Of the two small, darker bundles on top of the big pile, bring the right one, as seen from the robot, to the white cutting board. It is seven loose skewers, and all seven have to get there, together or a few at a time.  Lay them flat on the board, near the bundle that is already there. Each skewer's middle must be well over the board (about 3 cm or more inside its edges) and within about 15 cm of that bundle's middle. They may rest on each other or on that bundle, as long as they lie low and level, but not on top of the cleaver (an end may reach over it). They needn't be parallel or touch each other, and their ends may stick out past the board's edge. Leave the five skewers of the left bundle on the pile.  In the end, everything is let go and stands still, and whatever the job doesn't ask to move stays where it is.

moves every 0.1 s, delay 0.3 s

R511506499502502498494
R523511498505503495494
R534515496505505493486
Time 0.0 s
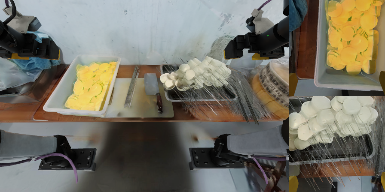C553 R588570345495588547600504504093 L409569344499587549600501500093

R539510497507505490489
R538506499507503489495
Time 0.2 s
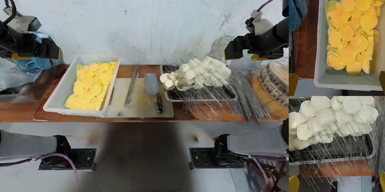C553 R589572345495589546600504503089 L409569344499587549600501500093

R539508500505503488488
R541510500504503488488
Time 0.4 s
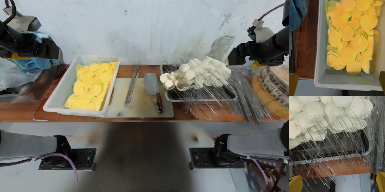C553 R594577343499589545600502498080 L409569344499587549600501500093

R543512499503504487494
R543513499501505487487
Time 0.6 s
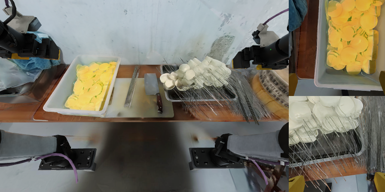C553 R600580343503589546600499495075 L409569344499587549600501500093

R542514500500505487487
R542514501499505487493
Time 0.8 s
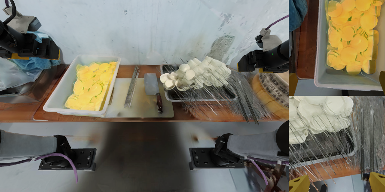C553 R606583342508589545600495492066 L409569344499587549600501500093

R542520502495506489488
R542526503492506491488
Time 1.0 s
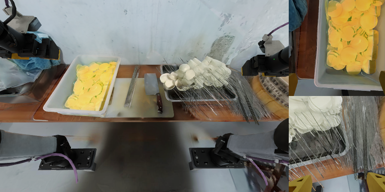C553 R612587341513589544599491489057 L409569344499587549600501500093

R539527503491505493494
R536529502491503498500
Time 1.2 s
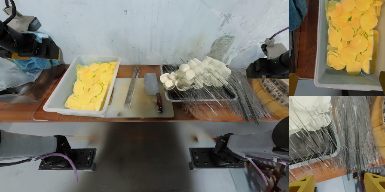C553 R618590341518589543598486486051 L409569344499587549600501500093

R534530502491501501500
R531530503491500503500
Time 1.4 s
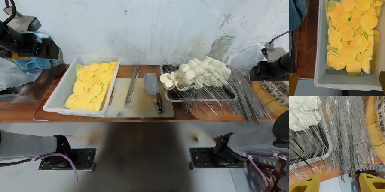C553 R624596341522591536597483483042 L409569344499587549600501500093

R526529506491499504500
R522523509494498504500
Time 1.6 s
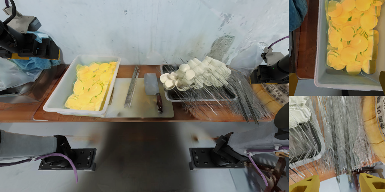C553 R629601341521593530597484482042 L409569344499587549600501500093

R520517510496498503500
R516513509497498503500
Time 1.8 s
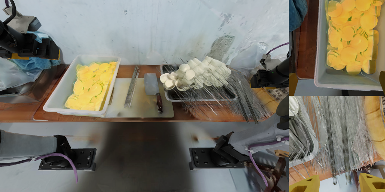C553 R633609341517596523598487482042 L409569344499587549600501500093

R513510508498498502500
R510508508498498502500
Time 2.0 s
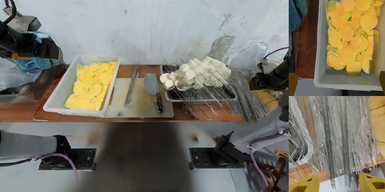C553 R635612341515597520598488483042 L409569344499587549600501500093

R508506507
R508503506500499501500
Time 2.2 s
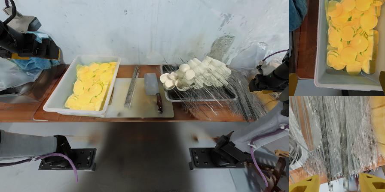C553 R637616342513598517598490484042 L409569344499587549600501500093

R507502505500499501500
R507502505500499501500
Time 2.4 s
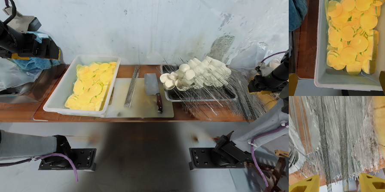C553 R638618343512598515598491484042 L409569344499587549600501500093

R506503506499499502500
R506504506
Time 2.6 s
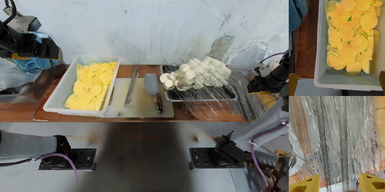C553 R638619343511598515598491484042 L409569344499587549600501500093

R505502505
R504500503
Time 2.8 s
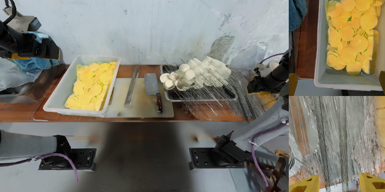C553 R639620343511598514598492485042 L409569344499587549600501500093

R504497503
R504497503
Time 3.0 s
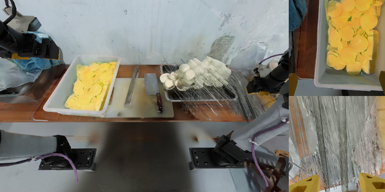C553 R639621344510599513599492485042 L409569344499587549600501500093

R503497503
R503497503
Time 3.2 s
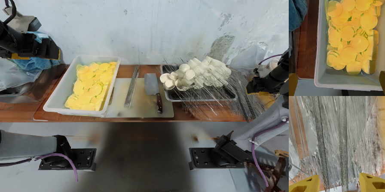C553 R639622344510599513599492485042 L409569344499587549600501500093

R503497503
R503497503
R503497503
R503498502
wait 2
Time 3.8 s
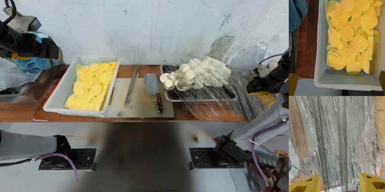C553 R640622344510599513599492485042 L409569344499587549600501500093

R498500500
R498500500
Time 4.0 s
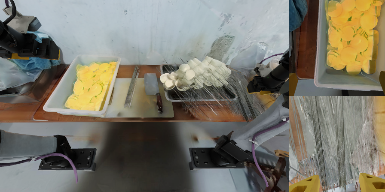C553 R641621345511599514598491485042 L409569344499587549600501500093

R498500500
R497500499
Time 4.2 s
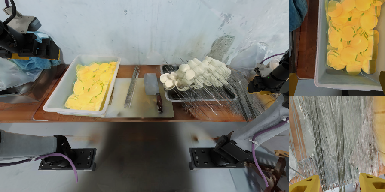C553 R641621345510598514599492485042 L409569344499587549600501500093

R497500499
R497500499
R498500499
R498500499
R502510502497501503500
R505520504495501505500
R506528505494502506500
R504531502493502507500
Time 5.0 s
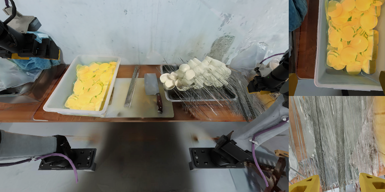C553 R641621345510598514599492485042 L409569344499587549600501500093

R503527501494502506500
R502522501495502505500
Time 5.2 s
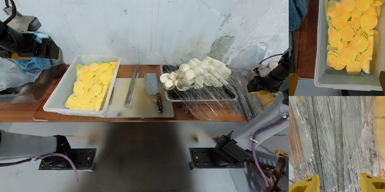C553 R643626347507599511599494485042 L409569344499587549600501500093

R500514499496501504500
R499513499496501504500
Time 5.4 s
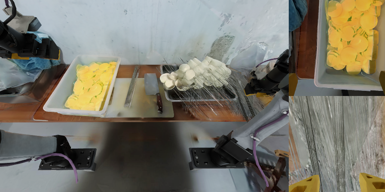C553 R644631347504600507599497485042 L409569344499587549600501500093

R499512498497501504500
R497512497496501504500
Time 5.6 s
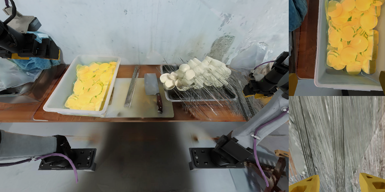C553 R644634348503600505599498485042 L409569344499587549600501500093

R496512495496501504500
R496511496496501504500
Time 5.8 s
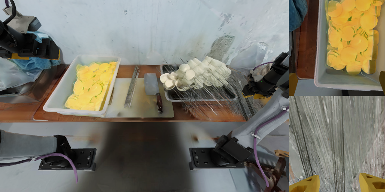C553 R645635348502600505599499485042 L409569344499587549600501500093

R496510496497501503500
R496507496497501503500
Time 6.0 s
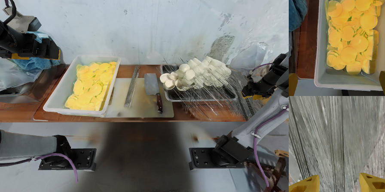C553 R645637348501600503599500485042 L409569344499587549600501500093

R496508496497501503500
R496509496497501503500
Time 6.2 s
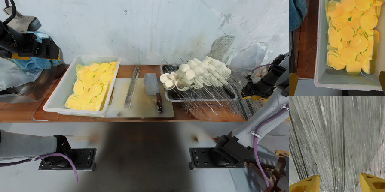C553 R645639348500600502599501485042 L409569344499587549600501500093

R496509496497501503500
R495509495497501503500
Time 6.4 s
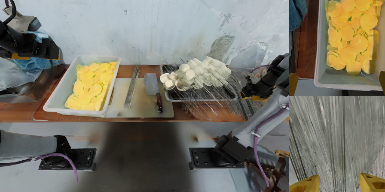C553 R645639348499600502599501485042 L409569344499587549600501500093

R495508495497501503500
R495508495497501503500
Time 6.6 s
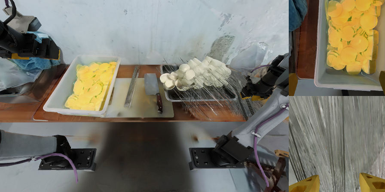C553 R645639348499600502599501485042 L409569344499587549600501500093

R495509495497501503500
R495509495497501503500
R495509495497501503500
R495508495497501503500
R495508495497501503500
R495508495497501503500
R495508495497501503500
R495508495497501503500
R495508495497501503500
R495508495497501502500
R495508495497501502500
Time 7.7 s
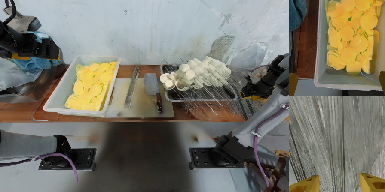C553 R645639348499600502599501485042 L409569344499587549600501500093

R495508495497501502500
R495508495497501502495
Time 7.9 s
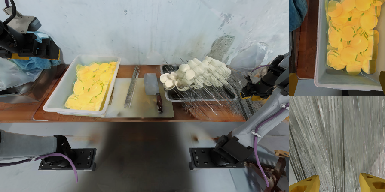C553 R645639348499600502599502485042 L409569344499587549600501500093

R495509495497501502495
R496509495497501502495
R497509495497501501495
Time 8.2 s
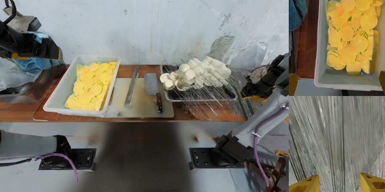C553 R645639348498600502599502485041 L409569344499587549600501500093

R497509495497501501495
R497509495497501501495
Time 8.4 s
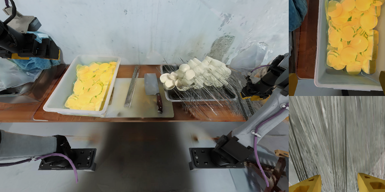C553 R645640348497600502599503485038 L409569344499587549600501500093

R497509495497501501495
R497509495497501501495
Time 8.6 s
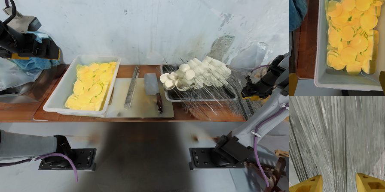C553 R645640348497600502599503485034 L409569344499587549600501500093

R497509495497501501495
R497509495497501501495
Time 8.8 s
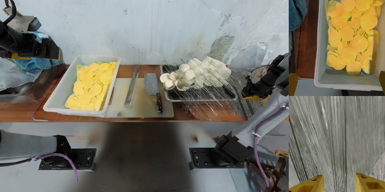C553 R645640349497600502599503485031 L409569344499587549600501500093

R497509494497501501495
R497509495497501501495
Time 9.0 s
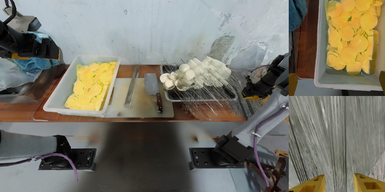C553 R645640349497600502599503485028 L409569344499587549600501500093

R497509494497501501495
R497509495497501501495
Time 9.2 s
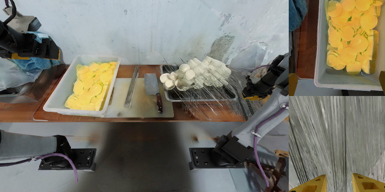C553 R645640349497600502599503485024 L409569344499587549600501500093

R497509495497501501495
R497509494497501501495
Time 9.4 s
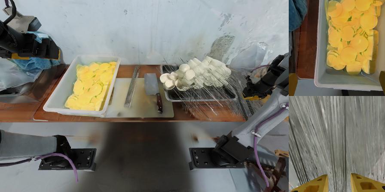C553 R645640349497600502599503485020 L409569344499587549600501500093

R497509494497501501495
R497509494497501501495
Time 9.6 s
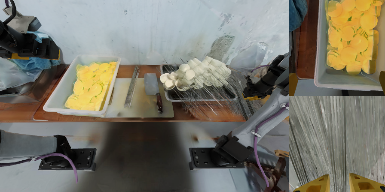C553 R645640349497600502599503485018 L409569344499587549600501500093

R496509494497501501495
R496509494497501501495
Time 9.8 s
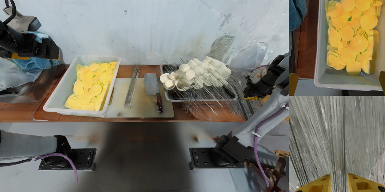C553 R645640349497600502599503485014 L409569344499587549600501500093

R496509494497501501495
R496509494497501501508
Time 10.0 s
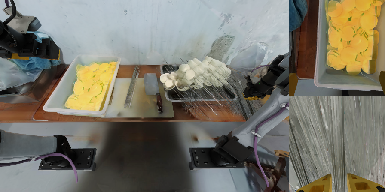C553 R645640349497600502599503485013 L409569344499587549600501500093

R496509494497501501500
R496497493499501499500
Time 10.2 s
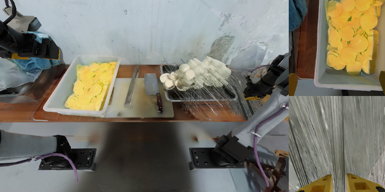C553 R645640349497600502599503485012 L409569344499587549600501500093

R495485493502501497500
R494466491505501494500
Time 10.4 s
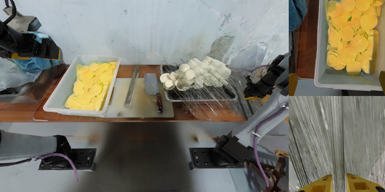C553 R645640349497600502599503485012 L409569344499587549600501500093

R492448490509501490500
R493427491514501486500
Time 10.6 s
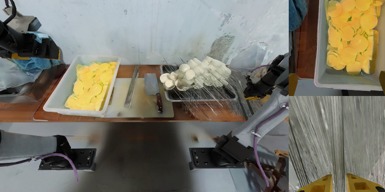C553 R645640349498600502599503485012 L409569344499587549600501500093

R495412493518501482500
R493410490519501481500
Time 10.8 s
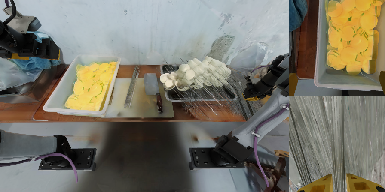C553 R643638347498600502599503485012 L409569344499587549600501500093

R489416486519501482500
R486422482518501483500
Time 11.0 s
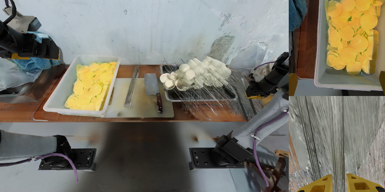C553 R642629346503600508599498485012 L409569344499587549600501500093

R484424481518501483500
R486431482516501484500
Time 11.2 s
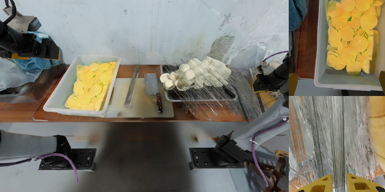C553 R642616345513597518598490484012 L409569344499587549600501500093

R487439483515501486500
R491466489509501491500
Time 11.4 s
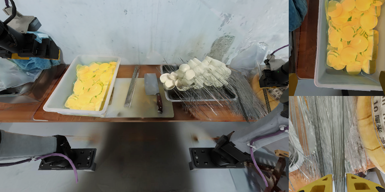C553 R640606343520594526597484483012 L409569344499587549600501500093

R495486493504501496500
R498499496500501499500
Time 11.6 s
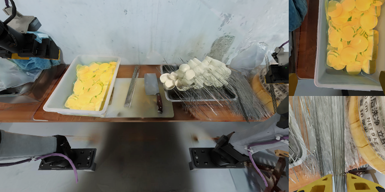C553 R638596341526590534596479481012 L409569344499587549600501500093

R500501498
R501502499500501499500
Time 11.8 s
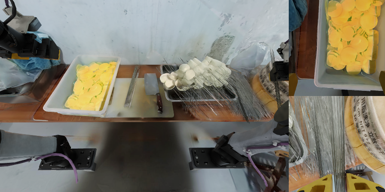C553 R637591340529588537595476481012 L409569344499587549600501500093

R501501499500501499500
R501501499
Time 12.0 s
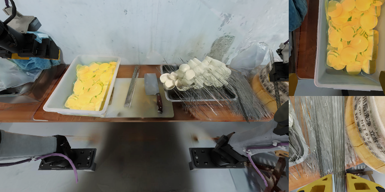C553 R637592340529589536595477481012 L409569344499587549600501500093

R501501500500501499500
R501498499
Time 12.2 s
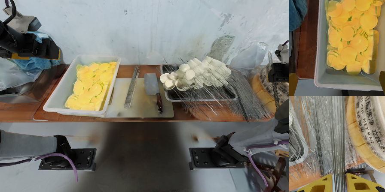C553 R637594340527590535596478481012 L409569344499587549600501500093

R501495499502501498500
R500491498503501497500
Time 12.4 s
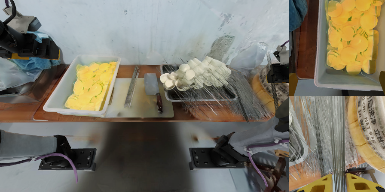C553 R637595340526590534596479482012 L409569344499587549600501500093

R500490498503501496500
R500490498503501496500
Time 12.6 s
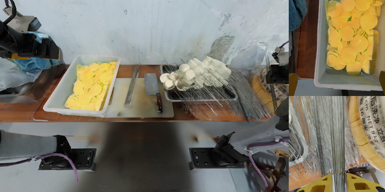C553 R637597340525591532596480482012 L409569344499587549600501500093

R500489498503501496500
R500489498503501496500
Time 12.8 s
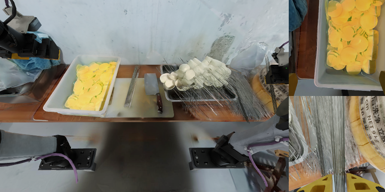C553 R637597340525591532596480482012 L409569344499587549600501500093

R500489498503501496500
R500489498503501496500
R500489498503501496500
R500490498503501496500
R500490498503501496500
R500491499503501497500
R501492500502501497500
R501493500502501497500
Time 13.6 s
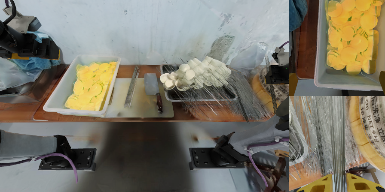C553 R637597340525591533596480482012 L409569344499587549600501500093

R501493500502501497500
R501493500502501498500
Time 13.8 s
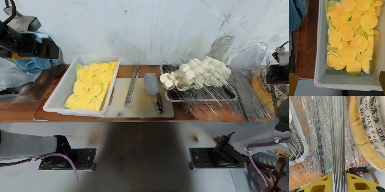C553 R637596340526591533596480482012 L409569344499587549600501500093

R501493500502501498500
R501493500502501497500
R501493500502501497500
R501493500502501497500
R501493500502501497500
R501493500502501497500
R502494500502501498500
R502495500
R502495500
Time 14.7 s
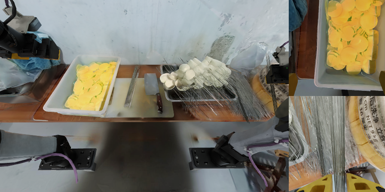C553 R637596340526591533596480481012 L409569344499587549600501500093

R501495501
R501495501
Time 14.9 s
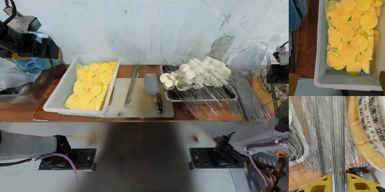C553 R637596340526591534596480481012 L409569344499587549600501500093

R501496501
R502495501
R502495501
R501495501
R501495501
R501495501
R487493501504500498500
R472490501506499499500
R470490501506499499500
R466488504508499500500
R464492503507499502500
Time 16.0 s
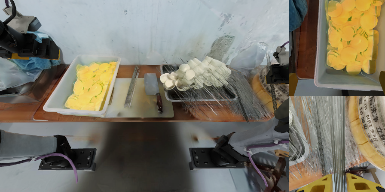C553 R634596339526590534596480480012 L409569344499587549600501500093

R458495503507499503500
R468495503506500503500
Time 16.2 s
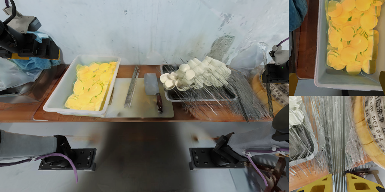C553 R629594339526589538596480481012 L409569344499587549600501500093

R468496502506500504500
R465499501505501506500
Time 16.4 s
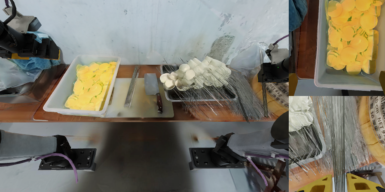C553 R623593340525588541597481482012 L409569344499587549600501500093

R457500502505499507500
R467499501504500506500
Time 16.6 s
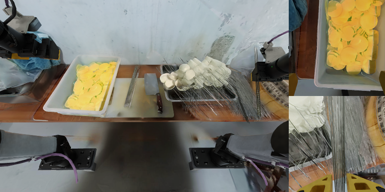C553 R618591341523586545597483483012 L409569344499587549600501500093

R468500499503500507500
R464502499502500508500
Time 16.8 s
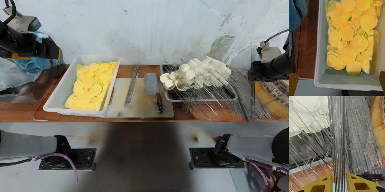C553 R612591341520586547598486483012 L409569344499587549600501500093

R455504500502498510500
R466502499501500508500
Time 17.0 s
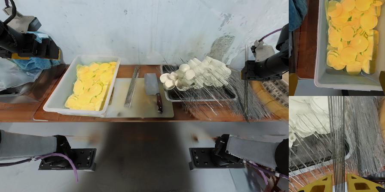C553 R606591342517585550598489484012 L409569344499587549600501500093

R468502498500501508500
R464503499499500509500
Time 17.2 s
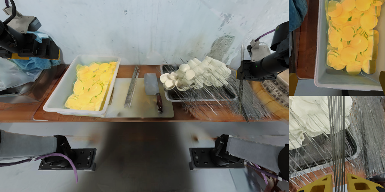C553 R600591342513584552599493486012 L409569344499587549600501500093

R457503499499499510500
R468503497499500508500
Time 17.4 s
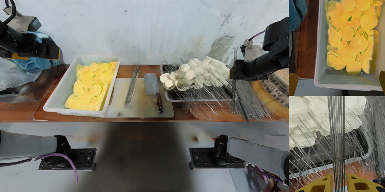C553 R594591343509584553599498488012 L409569344499587549600501500093

R470503497497501508500
R466503497496501509500
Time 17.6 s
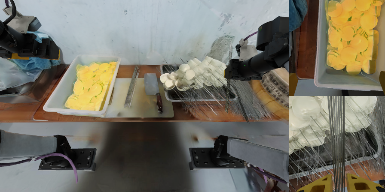C553 R587591343504584553599502490012 L409569344499587549600501500093

R457503499495499510500
R468502500496500507500
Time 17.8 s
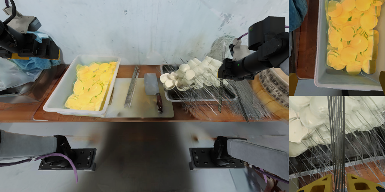C553 R581591343499585553599507491012 L409569344499587549600501500093

R469501502495501507500
R465497503495501507500
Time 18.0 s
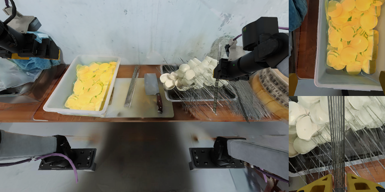C553 R575592343494585552599511493012 L409569344499587549600501500093

R457496504495499508500
R468496504496500506500
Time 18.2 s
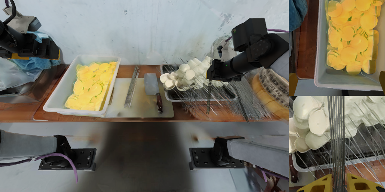C553 R569593342490586550599515494012 L409569344499587549600501500093

R469497504495501505500
R464496504495501505500
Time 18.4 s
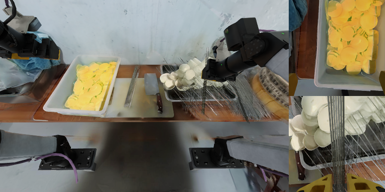C553 R563593342486587547598518495012 L409569344499587549600501500093

R455496504494499505500
R467497503495500504500
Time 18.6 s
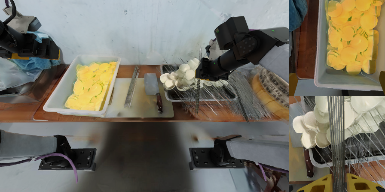C553 R558593343483588545598521495012 L409569344499587549600501500093

R469498503495501503500
R465498502495501503500
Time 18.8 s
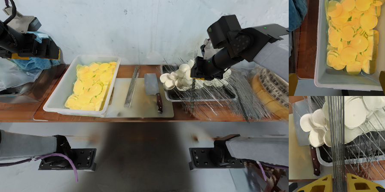C553 R551593343480588542597524496012 L409569344499587549600501500093

R456498502494500503500
R466499502495500502500
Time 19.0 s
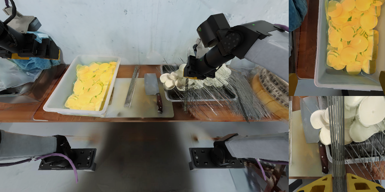C553 R545593344478589540597526496012 L409569344499587549600501500093

R468500503495501502500
R465501502495501502500
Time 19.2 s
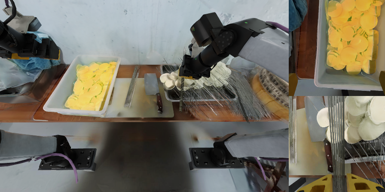C553 R537593344475590537596528497012 L409569344499587549600501500093

R456501502495500502500
R466502502496500501500
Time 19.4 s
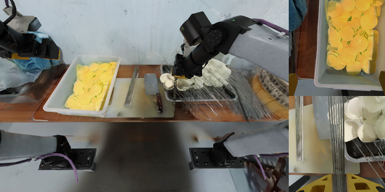C553 R533593344474590535596529496012 L409569344499587549600501500093

R467505502496500500500
R465506503496501500500
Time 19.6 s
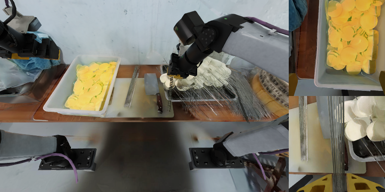C553 R528593344473590533595530496012 L409569344499587549600501500093

R456508503495500500500
R466508502496500500500
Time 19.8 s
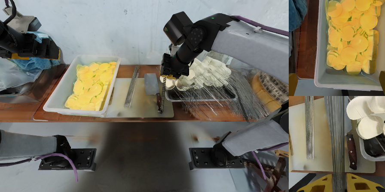C553 R522594344472591531595531496012 L409569344499587549600501500093

R469512502496500499500
R468515502495500498500
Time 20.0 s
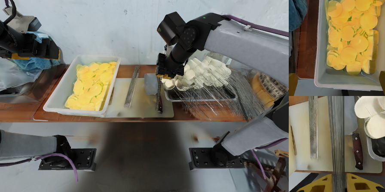C553 R516595345471591529595531496012 L409569344499587549600501500093

R459518503495499498500
R468517501495499498500
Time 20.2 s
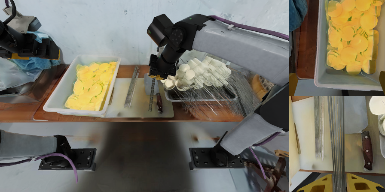C553 R510597345471592527595531495012 L409569344499587549600501500093

R476525499494500495500
R480530500494500494500
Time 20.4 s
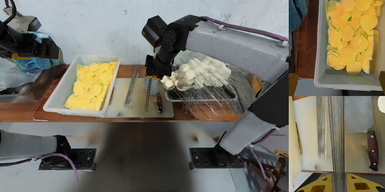C553 R505598346471592525595531495012 L409569344499587549600501500093

R477538500493500493500
R483532498494499493500
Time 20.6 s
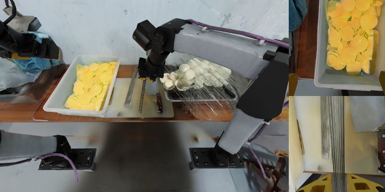C553 R500602346472593523595530495012 L409569344499587549600501500093

R488534499494500493500
R492535500494500492500
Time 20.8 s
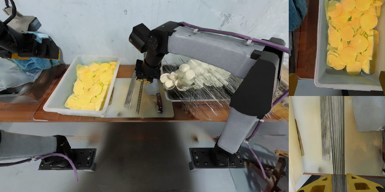C553 R498606346474594520596527494012 L409569344499587549600501500093

R493542501493500491500
R494537500494499492500
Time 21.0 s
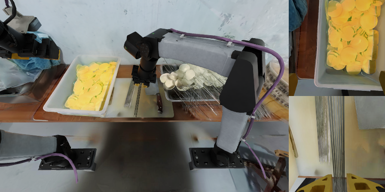C553 R496612345478596516597523493012 L409569344499587549600501500093

R495538498494499492500
R494538499494499492500
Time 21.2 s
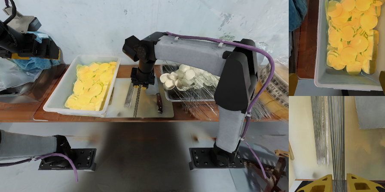C553 R495618346482598513598519492012 L409569344499587549600501500093

R493534499495499493500
R494536499494499493500
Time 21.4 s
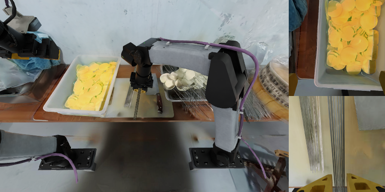C553 R495623346485598510598516491012 L409569344499587549600501500093

R495534498495499493500
R495529499496499494500
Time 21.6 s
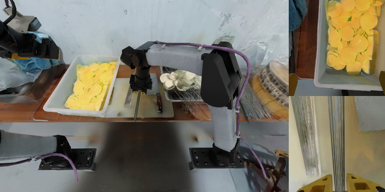C553 R494627346488599507599512491012 L409569344499587549600501500093

R496527498496499494500
R497522498497499495500
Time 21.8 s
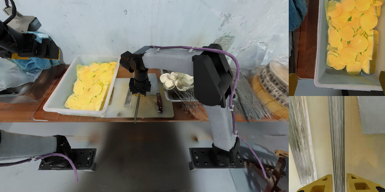C553 R494632346491600504599509490012 L409569344499587549600501500093

R497519498497499496500
R497515498498499497514
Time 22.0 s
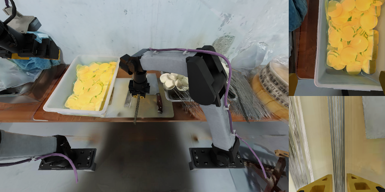C553 R494636346494600502599506490012 L409569344499587549600501500093

R497512498498499497514
R497510498499499498508
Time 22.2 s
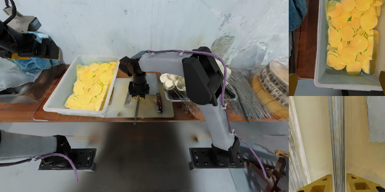C553 R494639346495600501599505490012 L409569344499587549600501500093

R497509498499499498500
R498510497498499497500
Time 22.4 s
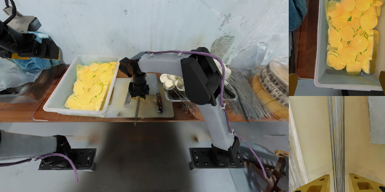C553 R494640346496600501599504490021 L409569344499587549600501500093

R498510497498499497500
R495489500502499501500
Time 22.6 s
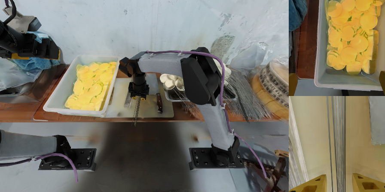C553 R494639346495600501599505490025 L409569344499587549600501500093

R492468502505499506500
R491446503509499510500
R490424504513499514500
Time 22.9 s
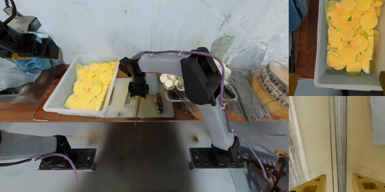C553 R494639346495600501599505490025 L409569344499587549600501500093

R492412502515499517508
R495414499514499516508
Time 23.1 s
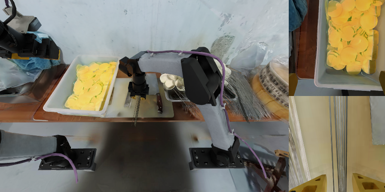C553 R493638346494600502599506490025 L409569344499587549600501500093

R498434497511499512511
R500453496508499508508
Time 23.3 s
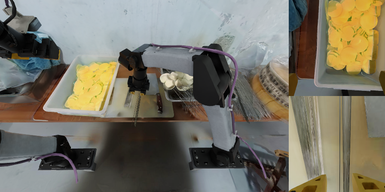C553 R492626348486599509598515491027 L409569344499587549600501500093

R499480496503498503500
R499497496500499499500
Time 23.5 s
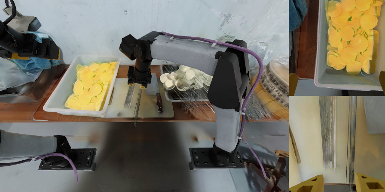C553 R491612348476596517596525492034 L409569344499587549600501500093

R499505496499499497500
R499508496498499497500
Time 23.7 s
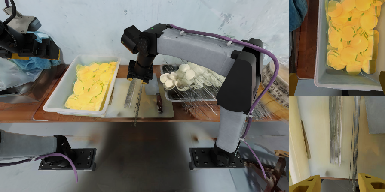C553 R491605348472594521595530494040 L409569344499587549600501500093

R498511497498498496500
R498514497497498496500
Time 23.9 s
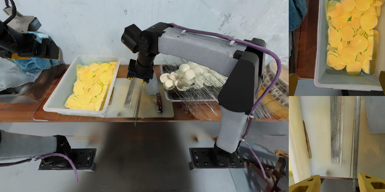C553 R491605348472594521595530494040 L409569344499587549600501500093

R498516497497498495500
R498519497496498495500
R498518497497498495500
R498515497497498495500
R499512497497499496500
R499512497497498496500
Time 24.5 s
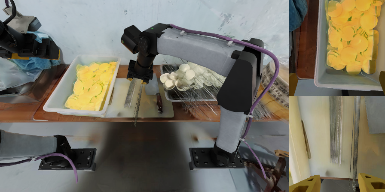C553 R491607348472594521595529493040 L409569344499587549600501500093

R499512497498498496500
R498511497498498496500
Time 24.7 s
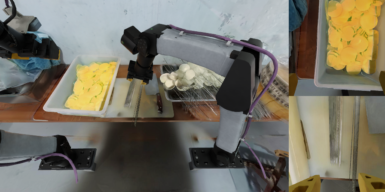C553 R491607348473594520595529493040 L409569344499587549600501500093

R499511497498498496500
R499511497498498496500
R499511497498499496500
R499511497498499496500
R499511497498498496500
R499511497498498496500
R499511497498498496500
R499511497498499496500
R499511497498498496500
R499510497498499497500
R499508498498499497500
R499507497498499497500
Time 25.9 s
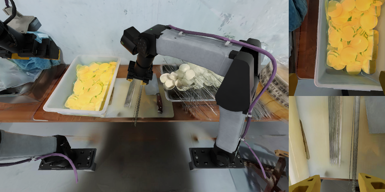C553 R491608348473594520596529493040 L409569344499587549600501500093

R499507497498499497500
R499506498499499497500
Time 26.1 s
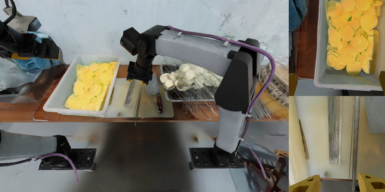C553 R491608348474594520596528493040 L409569344499587549600501500093

R499506498
R499506498
R499506498
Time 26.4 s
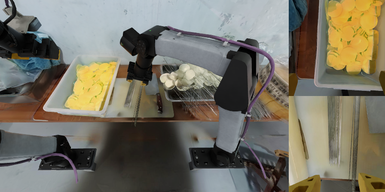C553 R491609348474594519596528493040 L409569344499587549600501500093

done
